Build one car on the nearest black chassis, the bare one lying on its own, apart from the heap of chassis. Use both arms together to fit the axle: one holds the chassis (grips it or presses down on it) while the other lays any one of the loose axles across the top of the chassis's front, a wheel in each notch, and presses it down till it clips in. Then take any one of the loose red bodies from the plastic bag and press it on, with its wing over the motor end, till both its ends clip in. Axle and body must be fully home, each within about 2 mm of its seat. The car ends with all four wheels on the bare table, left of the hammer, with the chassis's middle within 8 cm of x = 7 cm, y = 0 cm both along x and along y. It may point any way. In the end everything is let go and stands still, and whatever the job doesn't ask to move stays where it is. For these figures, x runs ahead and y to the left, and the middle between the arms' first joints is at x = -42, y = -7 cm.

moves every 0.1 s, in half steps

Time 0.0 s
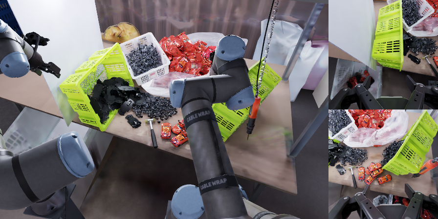C543 R552634420509588546598499482088 L373633451507588546598502481087

R489516515497500501500 L518514499502496501460
R479530530496500500500 L538526498502492501460
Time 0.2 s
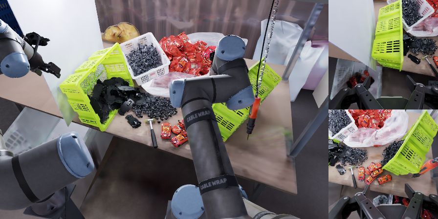C543 R552634420509588546598499482088 L373633451507588546598502482087

R465554555491498501500 L574552494506484500460
R450574575488498502500 L605572491508478501490
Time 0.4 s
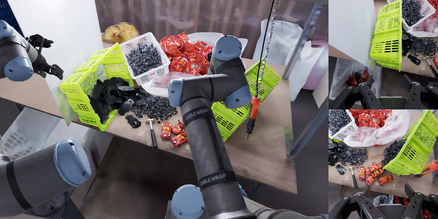C543 R550637423509589545598499482088 L377636451505588547599503485070

R442588589484498502500 L638596490510470502460
R436596597484498502500 L665612488513466501468
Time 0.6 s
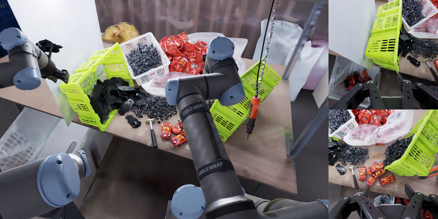C543 R547642429508590542598499482088 L385642451502587549599503490049

R433600600481498503500 L680624487514462502482
R431602601483496504500 L689632487516460502485
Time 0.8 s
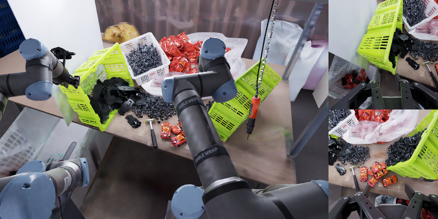C543 R543648435508592539598499483088 L395649450498586551600504498038

R431602601483496504500 L691640492518458503491
R431604601483496504500 L689646497518458503500
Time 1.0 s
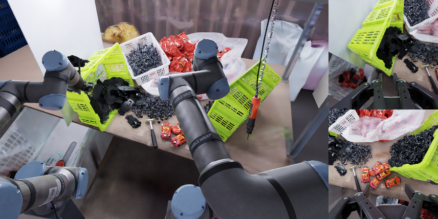C543 R539654441507593535599499484088 L406657450492585553600505507032

R430602603481496503500 L683654508519456501500
R430600603483498504500 L674662517519456501500
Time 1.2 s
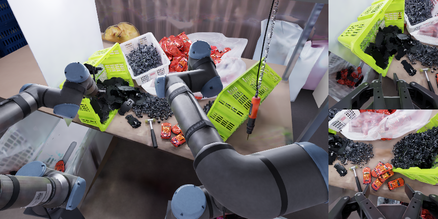C543 R535660447506595532599499484088 L417667451487583555599505516032

R429600605483498504500 L662668532519456501500
R429602605483498504500 L651674542518456503500
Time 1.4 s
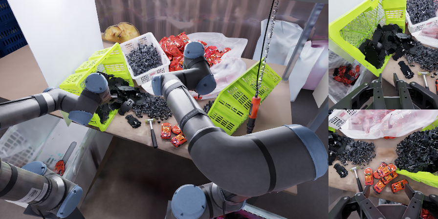C543 R531666453505596528599500485088 L427677453481581556597504526032

R429602605484498502500 L636680558518456503500
R429602605482496501500 L627684569518456503500
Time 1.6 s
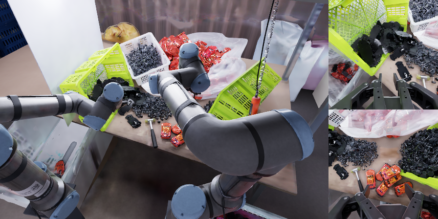C543 R526672459504597525599500485088 L436687456475579557594504535032

R430602603482496501500 L617686578518456503500
R430602603481496503500 L610690584518456503500
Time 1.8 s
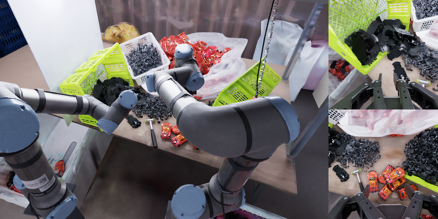C543 R522678466504598521599499486088 L443698461470576557590503544032

R431600601483498504500 L597676581516460502500
R433598600483498504500 L588664575516464504500
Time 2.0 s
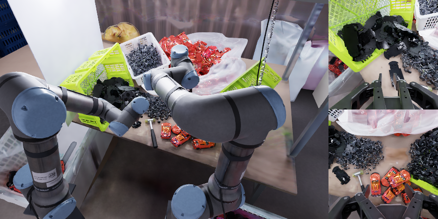C543 R518684472503598518599499487088 L449709466464574557586502552032

R441584586486498503500 L570632561512470503500
R451572573488498502500 L554604548510476502500
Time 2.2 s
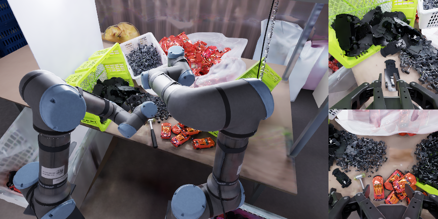C543 R515690477502599514599500487088 L453718470460572556582501557032

R466550551493498501500 L537568532506484500500
R478530532 L523542518504492502500
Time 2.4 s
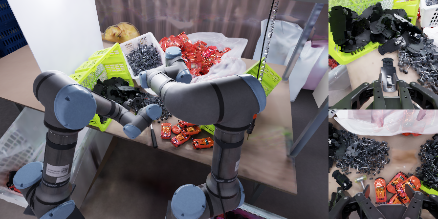C543 R513693480502599513599500487088 L455722472458572556580501560032

R488516519 L511522509
R492508510 L507512505
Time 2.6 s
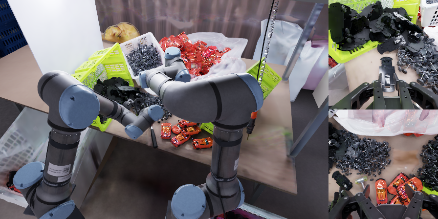C543 R512694482502599512599500488088 L457724473457571556579500561032

R496504505 L504506502
R497502503
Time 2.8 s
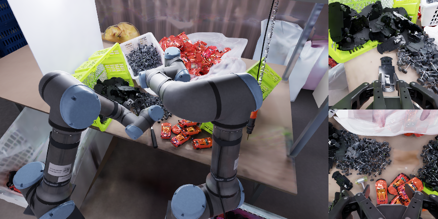C543 R511695482502599512599500488088 L457724473457571556579501561032

hold
hold
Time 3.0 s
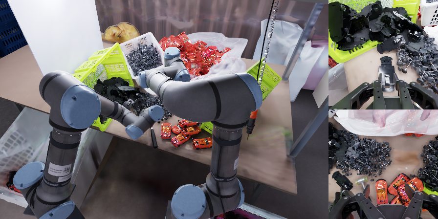C543 R511695482502599512599500488088 L457725473456571556579501561032

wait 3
L493512506500500500494
L488526513500500500494
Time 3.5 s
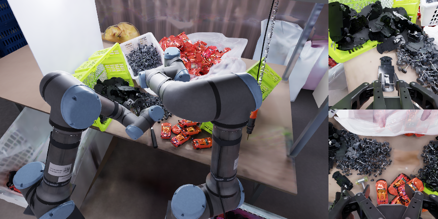C543 R511695482502599512599500488088 L457725473457571556579500561032

L484540519500500500494
L478552521
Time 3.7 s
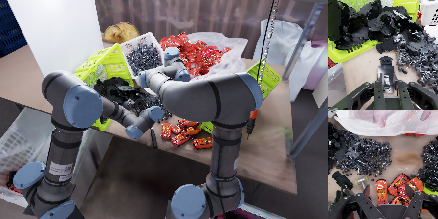C543 R511695482502599512599500488088 L457726474457571556579500561028

L481552520
L484548517
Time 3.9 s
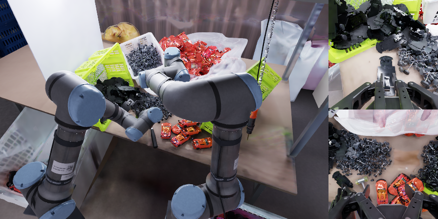C543 R511695482502599512599500488088 L455729475457571556579500561026

L489536511
L491524505
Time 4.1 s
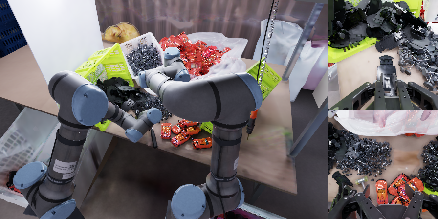C543 R511695482502599512599500488088 L455732476457571556579500561026

L495514502498500499474
L496508500498500499474
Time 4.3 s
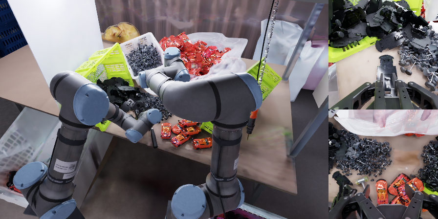C543 R511695482502599512599500488088 L454733477457571556579500561026

L497504501498500499474
L497502501
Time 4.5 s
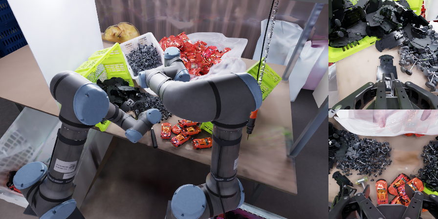C543 R511695482502599512599500488088 L454733477457571556579500561015

L498502499500500500484
L498502499500500500486
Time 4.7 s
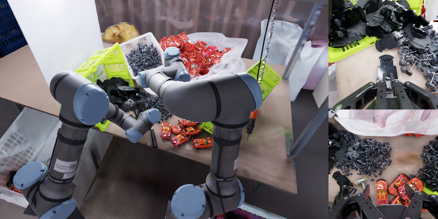C543 R511695482502599512599500488088 L454733477457571556579500561014

L498502499500500500486
L498502499500500500486
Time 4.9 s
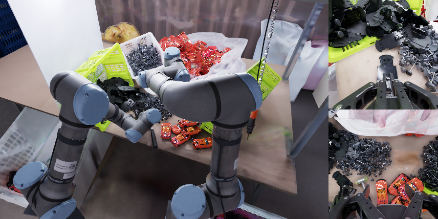C543 R511695482502599512599500488088 L454733477457571556579500561014

L496488494500504500490
L494472489500508500490
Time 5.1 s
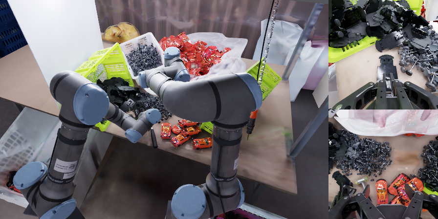C543 R511695482502599512599500488088 L454733477457571556579500561014

L488468478500534500490
L484464470500558500490
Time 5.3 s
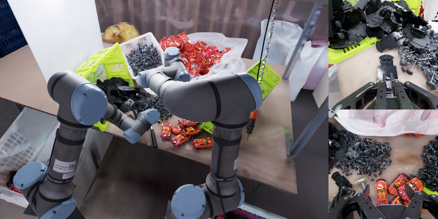C543 R511695482502599512599500488088 L453732475460571558582500557014

R486520498496498500460 L477472460500584500490
R474540496494494500460 L474480453502602501490
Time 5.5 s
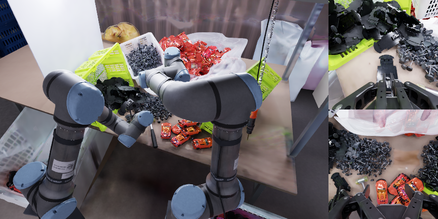C543 R511695482502599512599500488088 L452731474467572561588500548014

R449572492488490502460 L472492447502608501490
R429602488484486502490 L471500445504610502490
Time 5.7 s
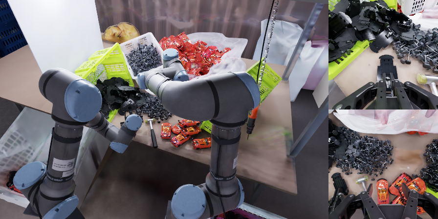C543 R508699482501600510599500490068 L450731470485573567598500522014

R417620487482482501460 L477504452504594500490
R408632486480480502463 L482504458504578500490
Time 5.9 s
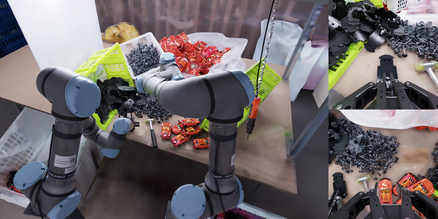C543 R504705481501600506600500493048 L449731467499572569600500501014

R418634490482484501476 L488512471504552500490
R429632493487488501477 L493518480504532502490
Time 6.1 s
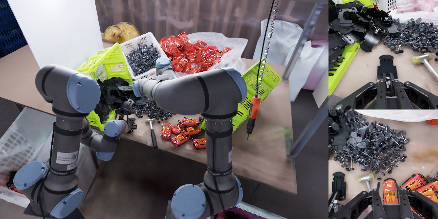C543 R499713481500600502600500497032 L448732465509572569599500488014

R449616498491492501487 L496516490502518501490
R462600502496496500500 L498512495502508501490
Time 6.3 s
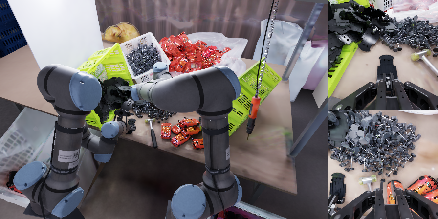C543 R496719480500600500600500498024 L447733464511571569599500484014

R478570502 L499508497
R487546501 L501504498
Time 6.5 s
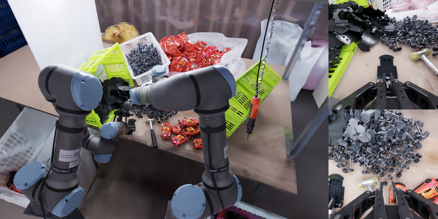C543 R494725481500600500600500499024 L447733464512571570598500483014

R491526501
R496514500
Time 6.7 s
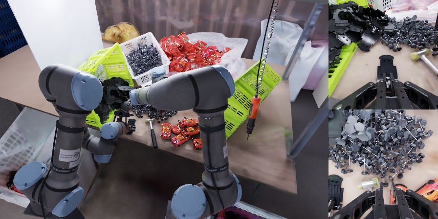C543 R493727481500600500600500499024 L447733464512571570598500482014

R496508500
R497506501
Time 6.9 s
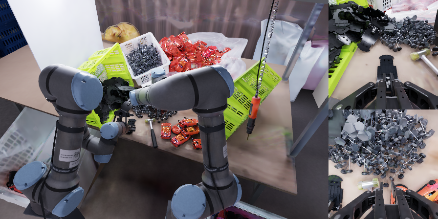C543 R493727481500600500600500499024 L447733464512571570598500482014

hold
hold
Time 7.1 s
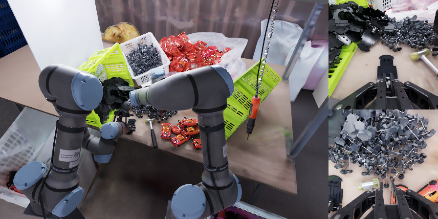C543 R493728481500600499600500499024 L447733464512571570598500482014

hold
hold
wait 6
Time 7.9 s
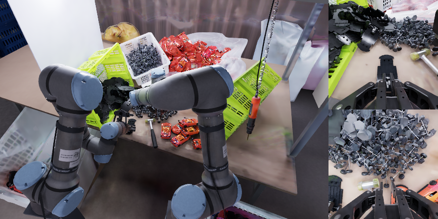C543 R493728481500600499600500499024 L447733464512571570598500483014

R501508498500498500485
R499520497501498498485
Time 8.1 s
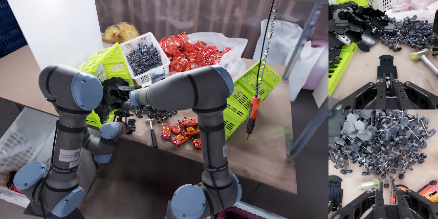C543 R493728481500600499600500500024 L447733464512571570598500483014

R499532497503498499485
R500546496
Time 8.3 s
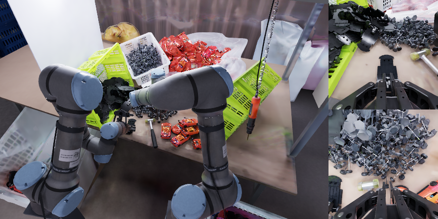C543 R493729481500600500600500500011 L447733464512571570598500483014

R500552496
R502552496
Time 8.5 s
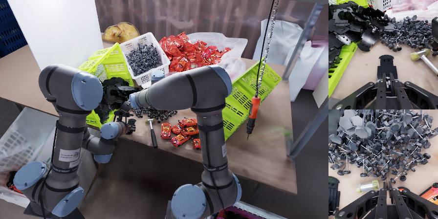C543 R493732481500600500600500500009 L447733464512571570598500483014

R502540496
R502530496
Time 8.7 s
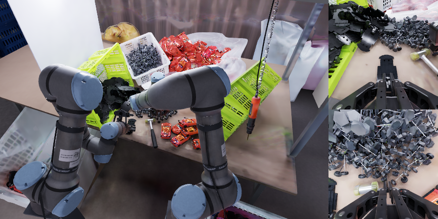C543 R493734481500600501600500500009 L447733464512571570598500483014

R502518496498498499491
R502512496498498499491
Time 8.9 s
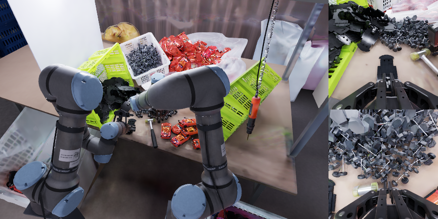C543 R493735481500600501600500500009 L447733464512571570598500483014

R501508498498498499491
R501506498
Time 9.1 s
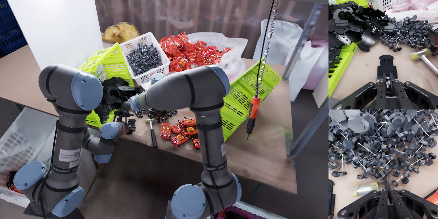C543 R493736480500600500600500501001 L447733464512571570598500483014

R501506498
R501504498
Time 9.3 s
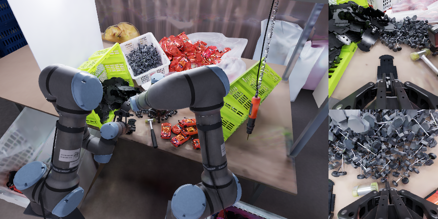C543 R493736480500600500600500501001 L447733464512571570598500483014

R501504498
R501504498
R501504498
R501504498
R501504498
R501504498
R501504498
R501504498
R501504498
R501500498500502500514
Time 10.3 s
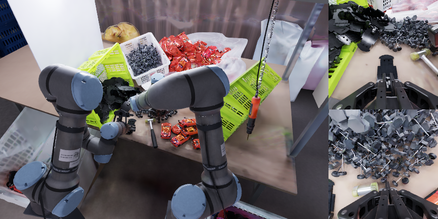C543 R493736480500600500600500501001 L447733464512571570598500483014

R502494496500502500507
R502494496500502500507
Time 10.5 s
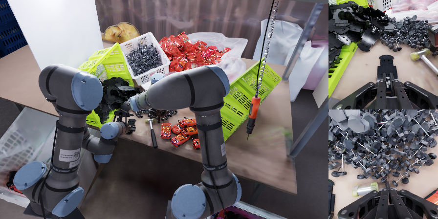C543 R493736480500600500600500501001 L447733464512571570598500483014

R502494496500500500507
R501498498
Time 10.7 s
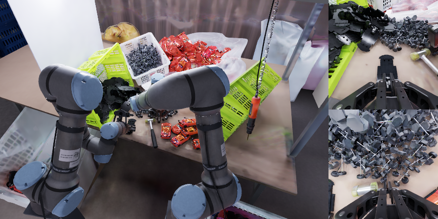C543 R493736480501600500600499501008 L447733464512571570598500483014

R501500498
R501504498
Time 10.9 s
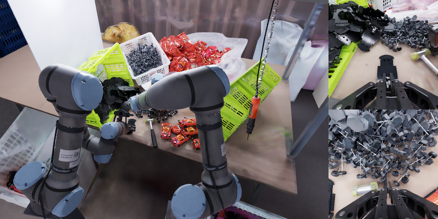C543 R493736480501600500600499501008 L447733464512571570598500483014

R500508500
R500506500
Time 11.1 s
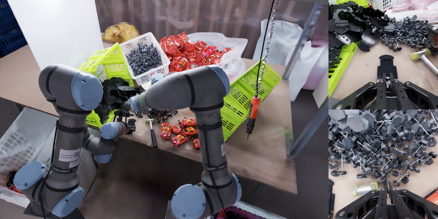C543 R493736480500600500600500501008 L447733464512571570598500483014

R500506500
R501504498
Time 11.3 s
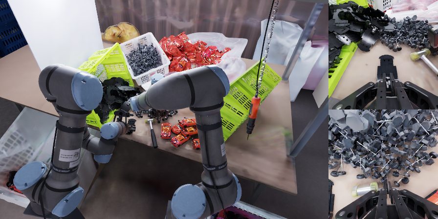C543 R493736480500600500600500501008 L447733464512571570598500483014

hold
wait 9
R499500502500500500493
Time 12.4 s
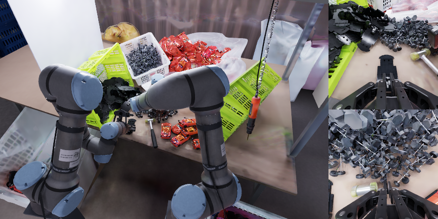C543 R493736480500600500600500501008 L447733464512571570598500483014

R497500501500500500493
R497500501500500500493
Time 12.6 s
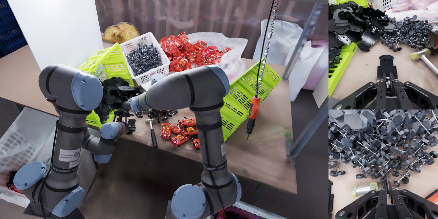C543 R493736480500600500600500501005 L447733464512571570598500483014

hold
hold
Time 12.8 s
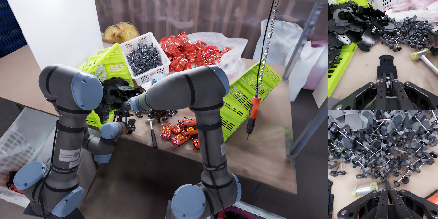C543 R493736480500600500600500501002 L447733464512571570598500483014

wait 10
R500480496
R500460489
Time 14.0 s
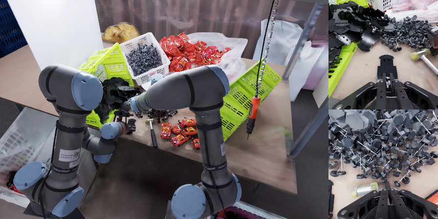C543 R493736480501600500600499501002 L447733464512571570598500483014

R485428489500504500499
R470402490500508500499
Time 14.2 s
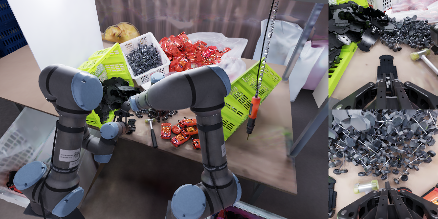C543 R493734479501600500600499501002 L447733464512571570598500483014

R448414494500548500499
R430432497500586500499
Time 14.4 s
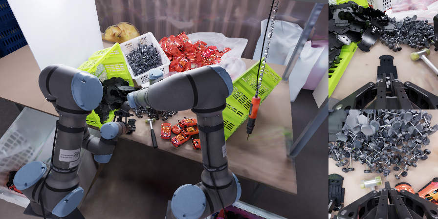C543 R490727479501600500600499494002 L447733464512571570598500483014

R410456498502620501499
R395474498502644501499
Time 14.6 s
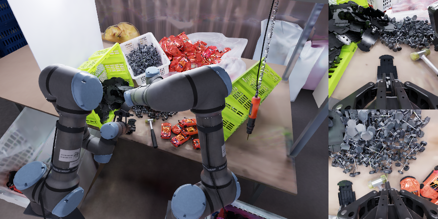C543 R486725478501600499598499478002 L447733464512571570598500483014

R384484498502656501499
R379490500502662501499
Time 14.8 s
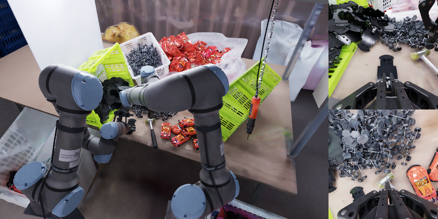C543 R478723478500600500582500443002 L447733464512571570598500483014

R375496499499664502499
R371498499499668502499
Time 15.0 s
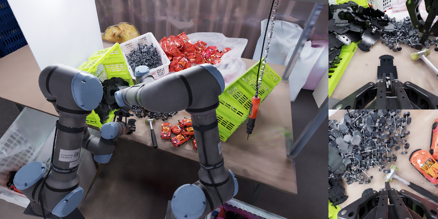C543 R473723478500600500567500425002 L447733464512571570598500483014

R378500498499666502499
R384502498499662502499
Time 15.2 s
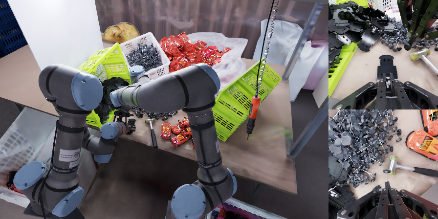C543 R466723478500600500540500408002 L447733464512571570598500483014

R390518498500630500499
R393532497500598500499
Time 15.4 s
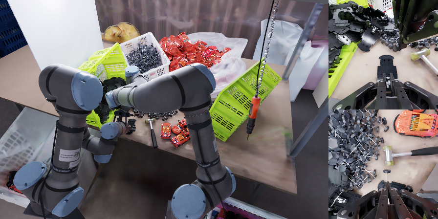C543 R458724478500600500503500400002 L447733464512571570598500483014

R408544497500562500499
R424550497500536500499
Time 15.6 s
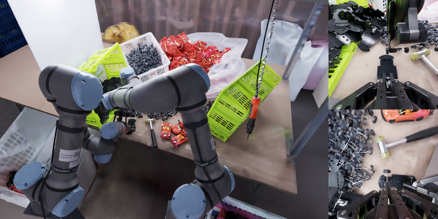C543 R452726478500600500488500401002 L447733464512571570598500483014

R447540498500518500499
R468528500500508500499
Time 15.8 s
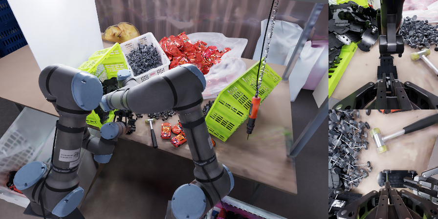C543 R448729478500600500483500401002 L447733464512571570598500483014

R482516501
R491506501
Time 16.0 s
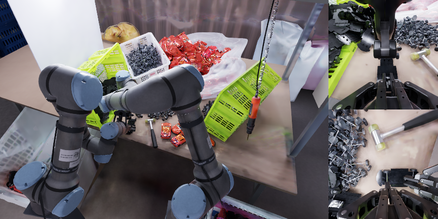C543 R447730478500600500482500402002 L447733464512571570598500483014

R495502502
hold
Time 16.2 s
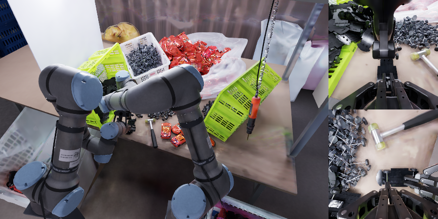C543 R447730478500600500482500402002 L447733464512571570598500483014

hold
hold
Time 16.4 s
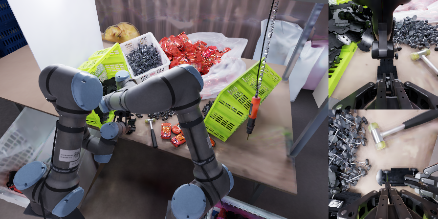C543 R447730478500600500482500402002 L447733464512571570598500483014

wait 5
R501512498
R499526497
R499532497
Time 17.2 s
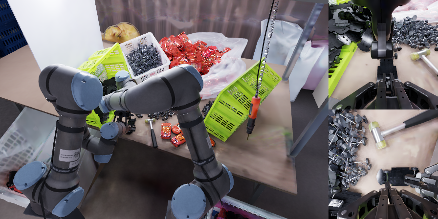C543 R446731478500600500482500402002 L447733464512571570598500483014

R500536496
R502532496
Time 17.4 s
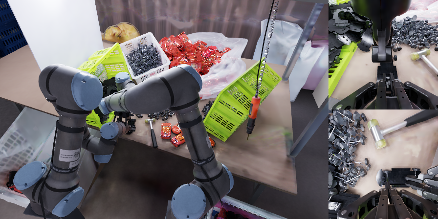C543 R446733478500600500482500402002 L447733464512571570598500483014

R502528496
R501524498 L499500497
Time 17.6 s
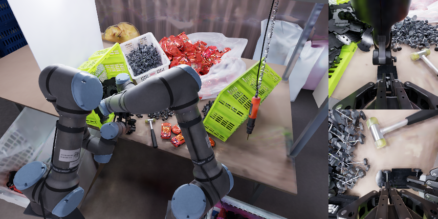C543 R446734478500600500482500402002 L447733464512571570598500483014

R501520498 L499496497
R501516498
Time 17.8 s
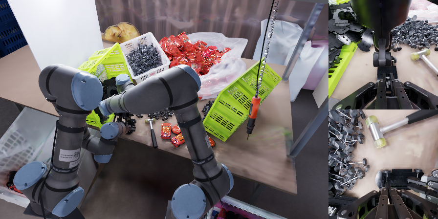C543 R446736478500600500482500402002 L447733464512571570598500483014

R501510498
R503506499
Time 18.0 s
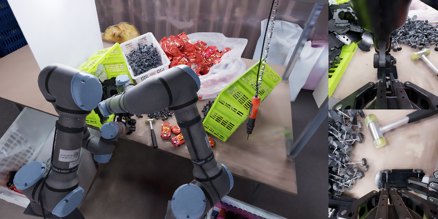C543 R446737478500600500482500402002 L447733464512571570598500483014

R502504501
R502504501
R502504501
R502504501
R502504501
R502504501
R502504501
R502504501
R502504501
R503504499
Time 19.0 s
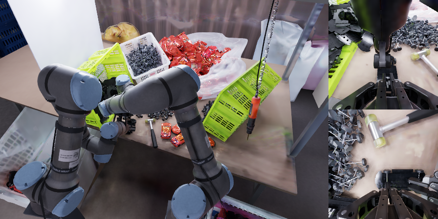C543 R446737478500600500482500402002 L447733464512571570598500483014

R503502499500502500514
R503502499500502500506
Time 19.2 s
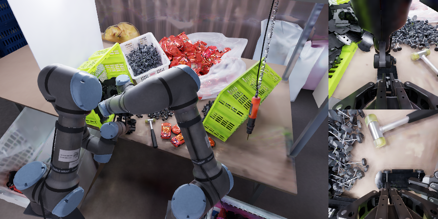C543 R446737478500600500482500402002 L447733464512571570598500483014

R503482499500502500506
R504462500500502500506
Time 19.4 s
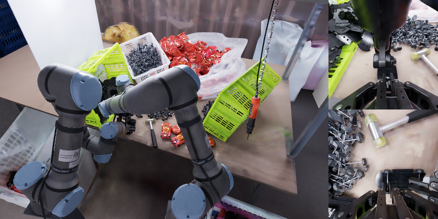C543 R446736478500600500482500402010 L447733464512571569598500483014

R513430505500500500495 L502498501500500500514
R521398513 L502498501500500500514
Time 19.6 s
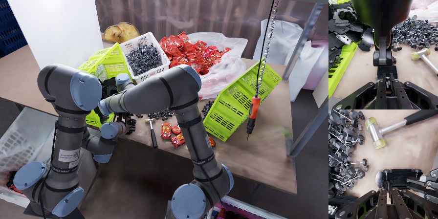C543 R447733478500600500482500402007 L447733464512571569598500483014

R554392543505524498540 L499486487500500500514
R584392573510546497540 L497474475500500500514
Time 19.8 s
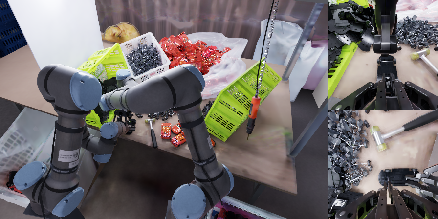C543 R449727479500600500479500402007 L447732464512571569598500482022

R619404605515574495540 L493466454503500499534
R642414629519592495540 L488464439503500499522
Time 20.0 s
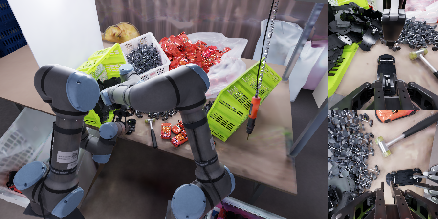C543 R455721485501600503466503406027 L447731461512571569598500482028

R658422642519602495540 L483474415507500499522
R667426651522608494540 L481486399510500497522
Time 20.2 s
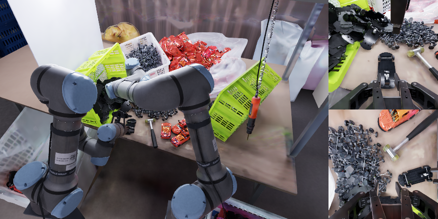C543 R464716494503600507447507415047 L446729457512570570598500482043

R672432655522612494533 L479496388512500498513
R674436655522616494533 L477502382514500497500
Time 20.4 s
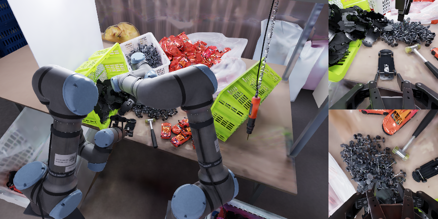C543 R474712503506599510429512430064 L445728450513568572598500482050

R668448660522616494522 L479506398512500498500
R664458660522614494509 L483506415510500497500
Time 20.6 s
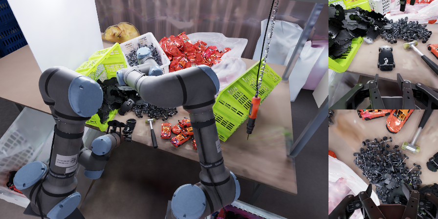C543 R484708513510599513415515450079 L444729443513566574598500482050

R652478662519606495500 L487504443507500499500
R641494663519598495500 L491502464
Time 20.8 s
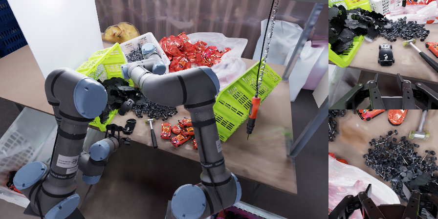C543 R493706523515598514406518471080 L443729439513565575598500482050

R626510657517590496500 L495502481
R614520650515584495500 L497502492
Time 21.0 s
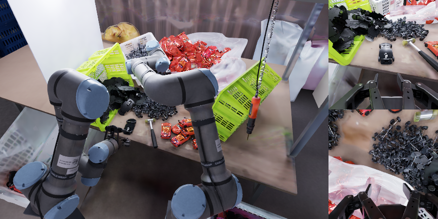C543 R500707533518597515402520491080 L443729438514565575598500482050

R592522624512568496500 L497502497
R574520599510554496500
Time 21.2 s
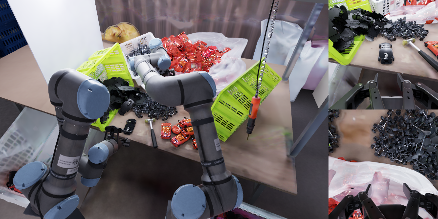C543 R506708541521597515402521506080 L443729438514564575598500482050

R550516564507536499500
R532510539505522498500
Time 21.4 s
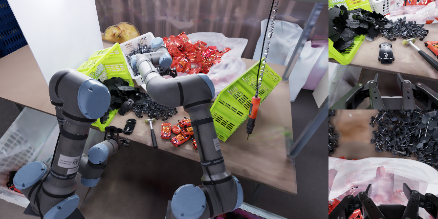C543 R509709546523596514403521515080 L442729438514564575598500482050

R518506520503512499500
R511504509500506500500
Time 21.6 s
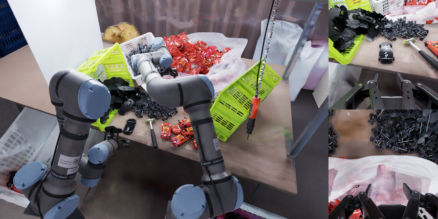C543 R510709547524596515404521518080 L442729438514564575598500482050

R507504503
R506502500
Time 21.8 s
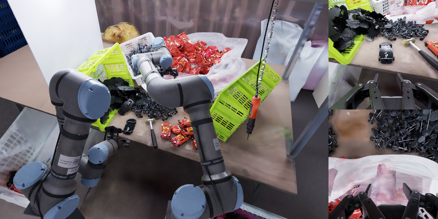C543 R511709548524596514404521519080 L442729438514564575598500482050

R504502500
hold
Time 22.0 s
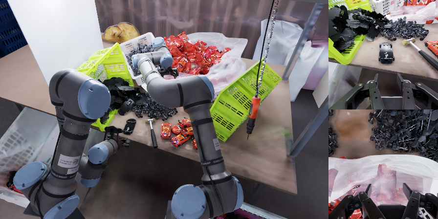C543 R511709548524596514404521519080 L442729438513564575598500482050

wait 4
R497520501504496484500
R497538503508494471500
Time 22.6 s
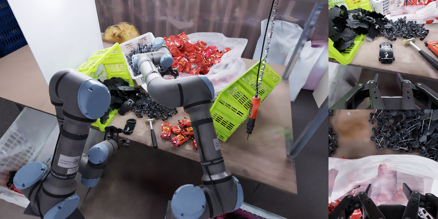C543 R512710548525596514404522519080 L442729438513565575598500482050

R498558506510492459500
R498568506513490451500
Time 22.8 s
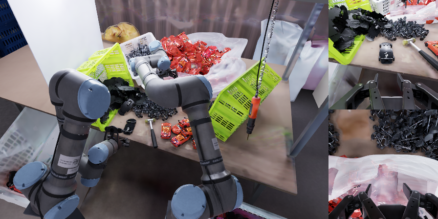C543 R512713548533593517406530518080 L442729438513564575598500482050

R506572507510492461500
R511570505507494473500
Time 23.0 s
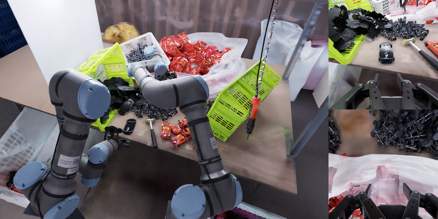C543 R512718549541589519409538517080 L442729438513564575598500482050

R516564504504496484500
R518558503503498493500
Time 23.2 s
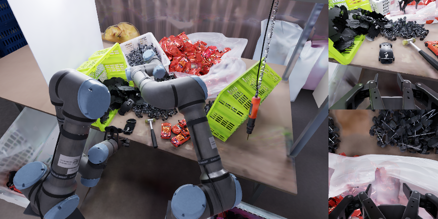C543 R513721549544587521410541517080 L442729438513564575598500482050

R514542502
R511528500
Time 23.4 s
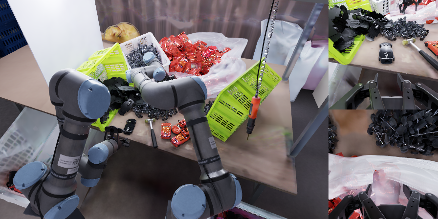C543 R514724549545587521411542517080 L442729438513564575598500482050

R508516501501500498460
R504508500501500498460
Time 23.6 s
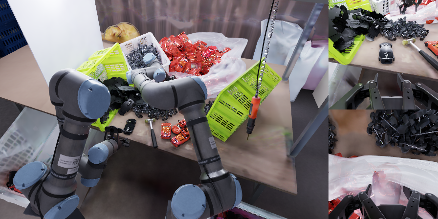C543 R514725549545587521411542517080 L442729438513564575598500482050

R502504501500500500460
hold
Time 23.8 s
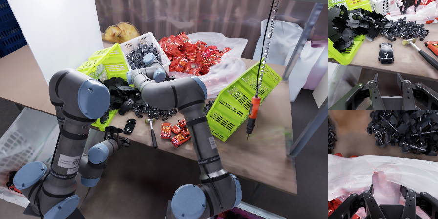C543 R514725549545587522411542517062 L442729438513564575598500482050

R500502500500500500460
R500502500500500500460
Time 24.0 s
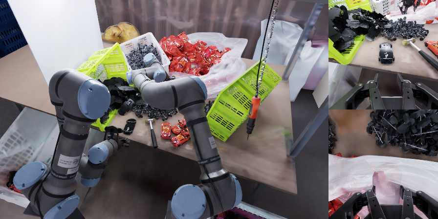C543 R514725549545587522411542517057 L442729438513564575598500482050

R501502498500500500460
R492482503500500500460
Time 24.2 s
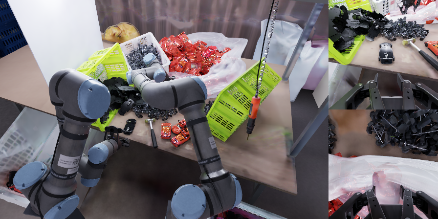C543 R514725549545587522411542517057 L442729438513564575598500482050

R484464507
R478444506501494513490
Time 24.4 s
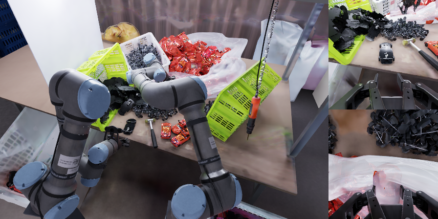C543 R514725549545587521411542517057 L442729438513564575598500482050

R474424506505490526490
R466402495508476555490
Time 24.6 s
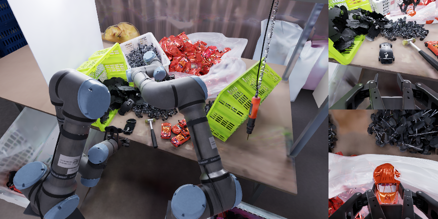C543 R512721549540589522409538515057 L442729438513564575598500482050

R465380486514466581490
R453394457507434578490
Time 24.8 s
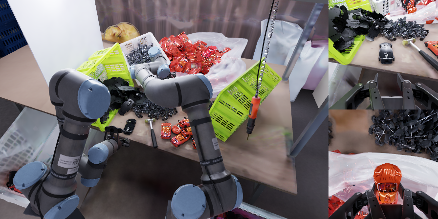C543 R510716549525593526403524510057 L442729438513564575598500482050

R438406434502404568490
R418432399499370545490
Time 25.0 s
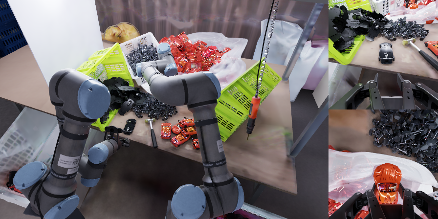C543 R507710545506596529401508492057 L442729438513564575598500482050

R403452374498346525490
R389470353501332513490
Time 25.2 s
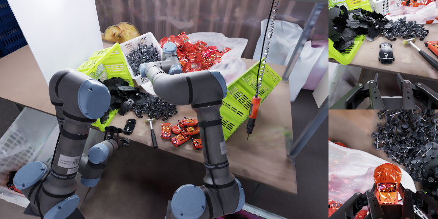C543 R502708538490596527407501462057 L442729438513564575598500482050

R383482342501322507490
R379492336502320505490
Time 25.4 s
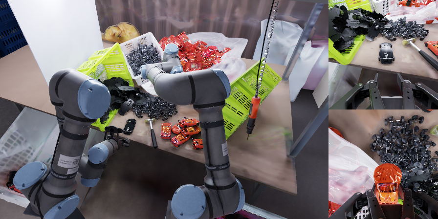C543 R495707529480595522427500432057 L442729438513564575598500482050

R372498331501316503490
R371508330501316503490
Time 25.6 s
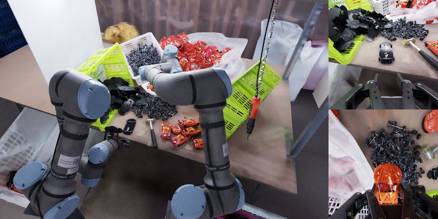C543 R488708519473595513458500409057 L442729438513564575598500482050

R369514328501314503490
R366522326500312504490
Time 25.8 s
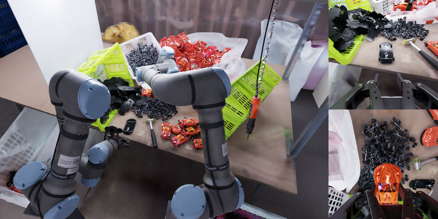C543 R482708511470595504485500401057 L442729438513564575598500482050

R364528325498312504490
R364534325498312504490
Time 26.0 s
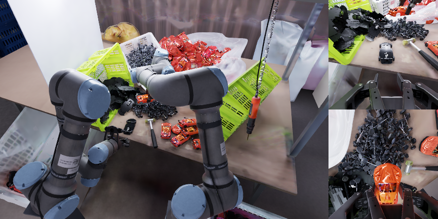C543 R472711498472595489533499406057 L442729438513564575598500482050

R366536326499314502490
R380538345499330502490
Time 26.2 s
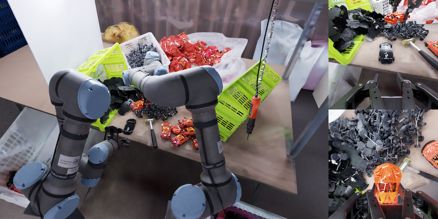C543 R464714488477595479567499425057 L442729438513564575598500482050

R396538364499346502490
R412552386502384501490
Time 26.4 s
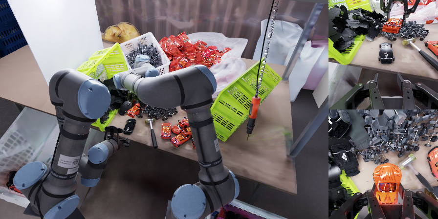C543 R457716480485595473587500451057 L442729438513564575598500482050

R424568402503416499490
R440570424504444500490
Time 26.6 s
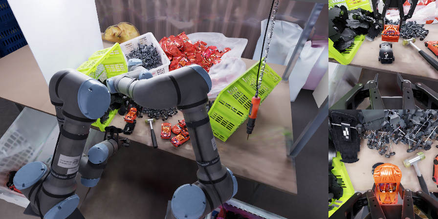C543 R453720474491595470595500470057 L442729438513564575598500482050

R453566442504464500490
R469548464504478500490
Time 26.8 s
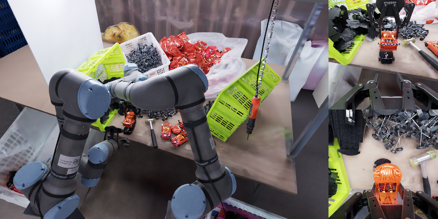C543 R450724470493595471598500478057 L442729438513564575598500482050

R481530477503488499490
R490516487500494500490
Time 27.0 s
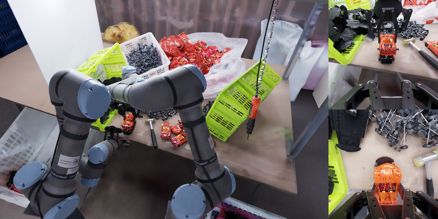C543 R449727468494596471598500481057 L442729438513564575598500482050

R494508493
R495502496
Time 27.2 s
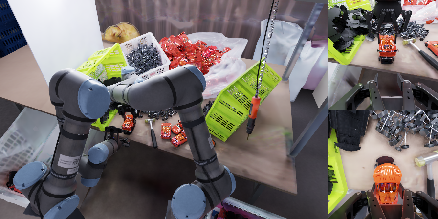C543 R448727468495596471598500481057 L442729438513564575598500482050

R496500498
hold
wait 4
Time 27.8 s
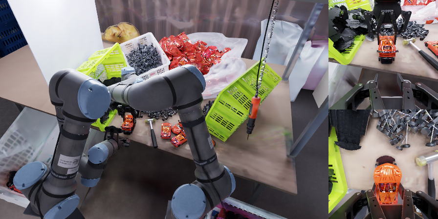C543 R448727467495595471598500482057 L442729438513564575598500482050

R497514501502498501490
R497530501
R497542501
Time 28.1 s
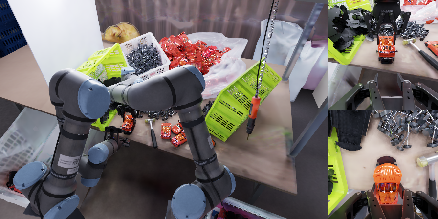C543 R448728468494596471598500482057 L442729438513564575598500482050

R500552500
R501548498
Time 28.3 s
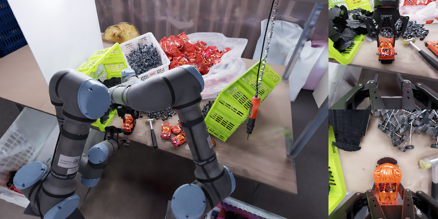C543 R447731468494596471598501483057 L442729438513564575598500482050

R501542498
R503534499
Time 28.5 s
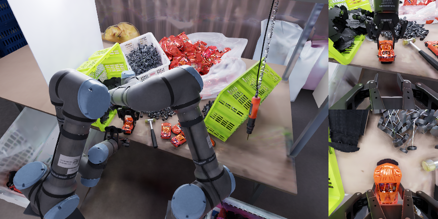C543 R447734468494596471598501483057 L442729438513564575598500482050

R503530499
R503522499
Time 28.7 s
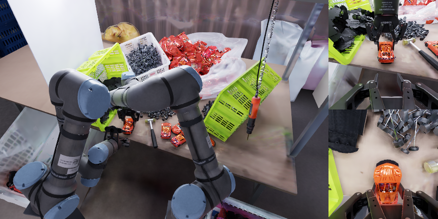C543 R447735468494596471598501483057 L442729438513564575598500482050

R503516499
R503512499
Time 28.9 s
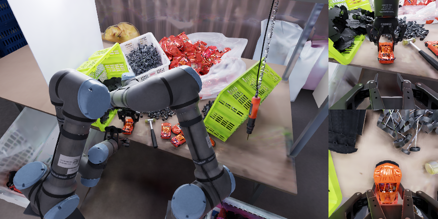C543 R447736468494596471598501483057 L442729438513564575598500482050

R503506499
R503506499
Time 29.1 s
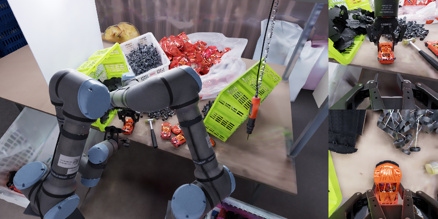C543 R447737468494596472598501483057 L442729438513564575598500482050

R503504499
R503504499
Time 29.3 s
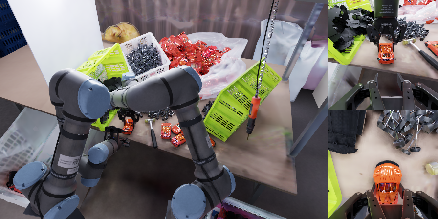C543 R447737468494596472598501483057 L442729438513564575598500482050

R503504499
R503504499
R503504499
R503504499
R503502499
R503502499
R503502499
R503492499501500498522
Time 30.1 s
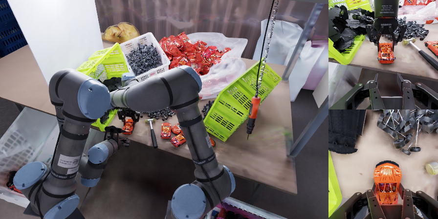C543 R447737468494596472598501483057 L442729438513564575598500482050

R503480499501500498522
R503456499501500498522
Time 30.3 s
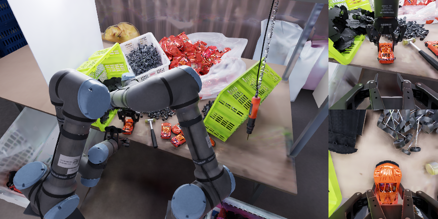C543 R447737468495596472599500483058 L442729438513564575598500482050

R502432501501500498522
R501406507500500500518
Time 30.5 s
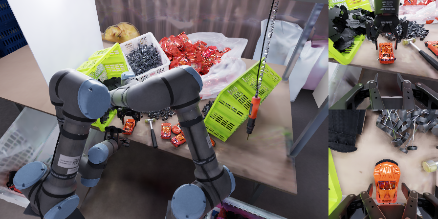C543 R448735467495596471599500483075 L442729438513564575598500482050

R501390513
R501398513
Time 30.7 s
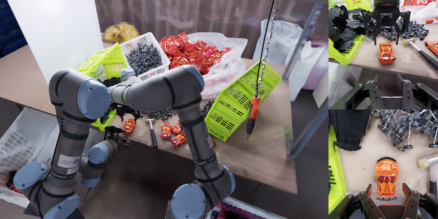C543 R448729468495596471599500483078 L442729438513564575598500482050

R503410514
R502434512
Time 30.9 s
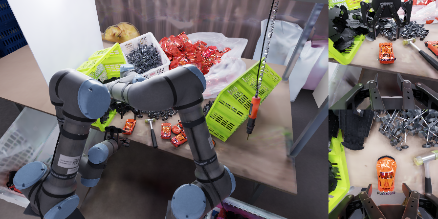C543 R448723469495596471599500483078 L442729438513564575598500482050

R501456507
R502472505
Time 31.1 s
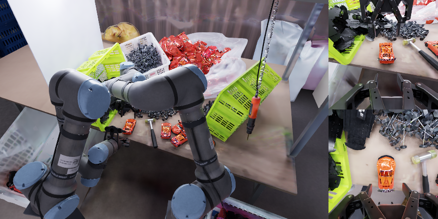C543 R448720469495596471599500483078 L442729438513564575598500482050

R502480505
R501486503
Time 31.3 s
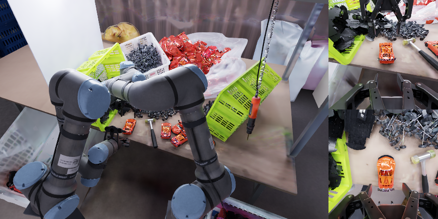C543 R448720469495596471599500483078 L442729438513564575598500482050

R501488503
R501490503
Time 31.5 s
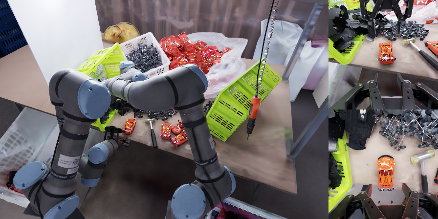C543 R448719469495596471599500483078 L442729438513564575598500482050

R501494503
R499496502
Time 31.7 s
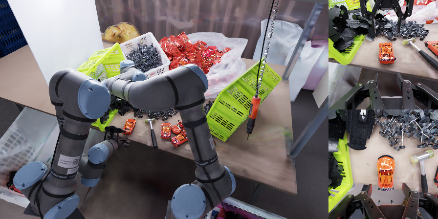C543 R448718469495596471599500483078 L442729438513564575598500482050

hold
hold
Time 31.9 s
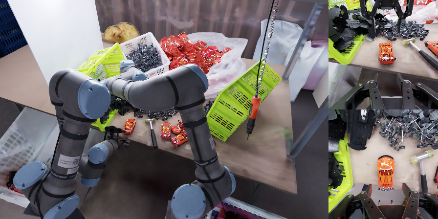C543 R448718470495596472599500483078 L442729438513564575598500482050

hold
hold
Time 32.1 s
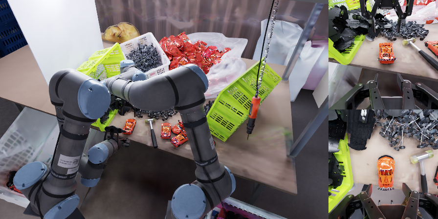C543 R448718470495596472599500483078 L442729438513564575598500482050

hold
hold
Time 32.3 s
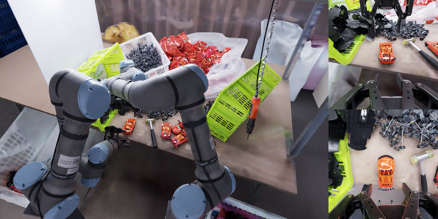C543 R448718470495596472599500483078 L442729438513564575598500482050

hold
hold
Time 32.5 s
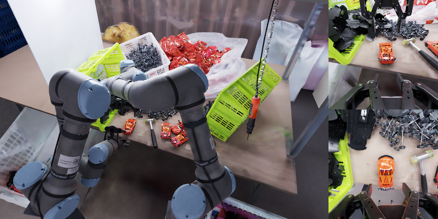C543 R448718470495596472599500483078 L442729438513564575598500482050

hold
hold
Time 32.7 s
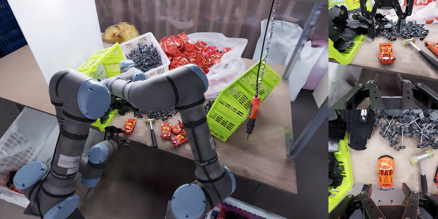C543 R448718470495596472599500483078 L442729438513564575598500482050

hold
hold
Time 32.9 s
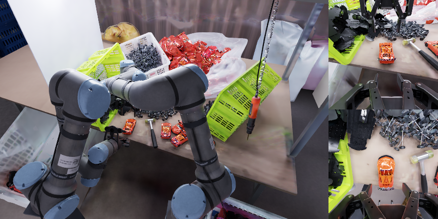C543 R448718470495596472599500483078 L442729438513564575598500482050

done
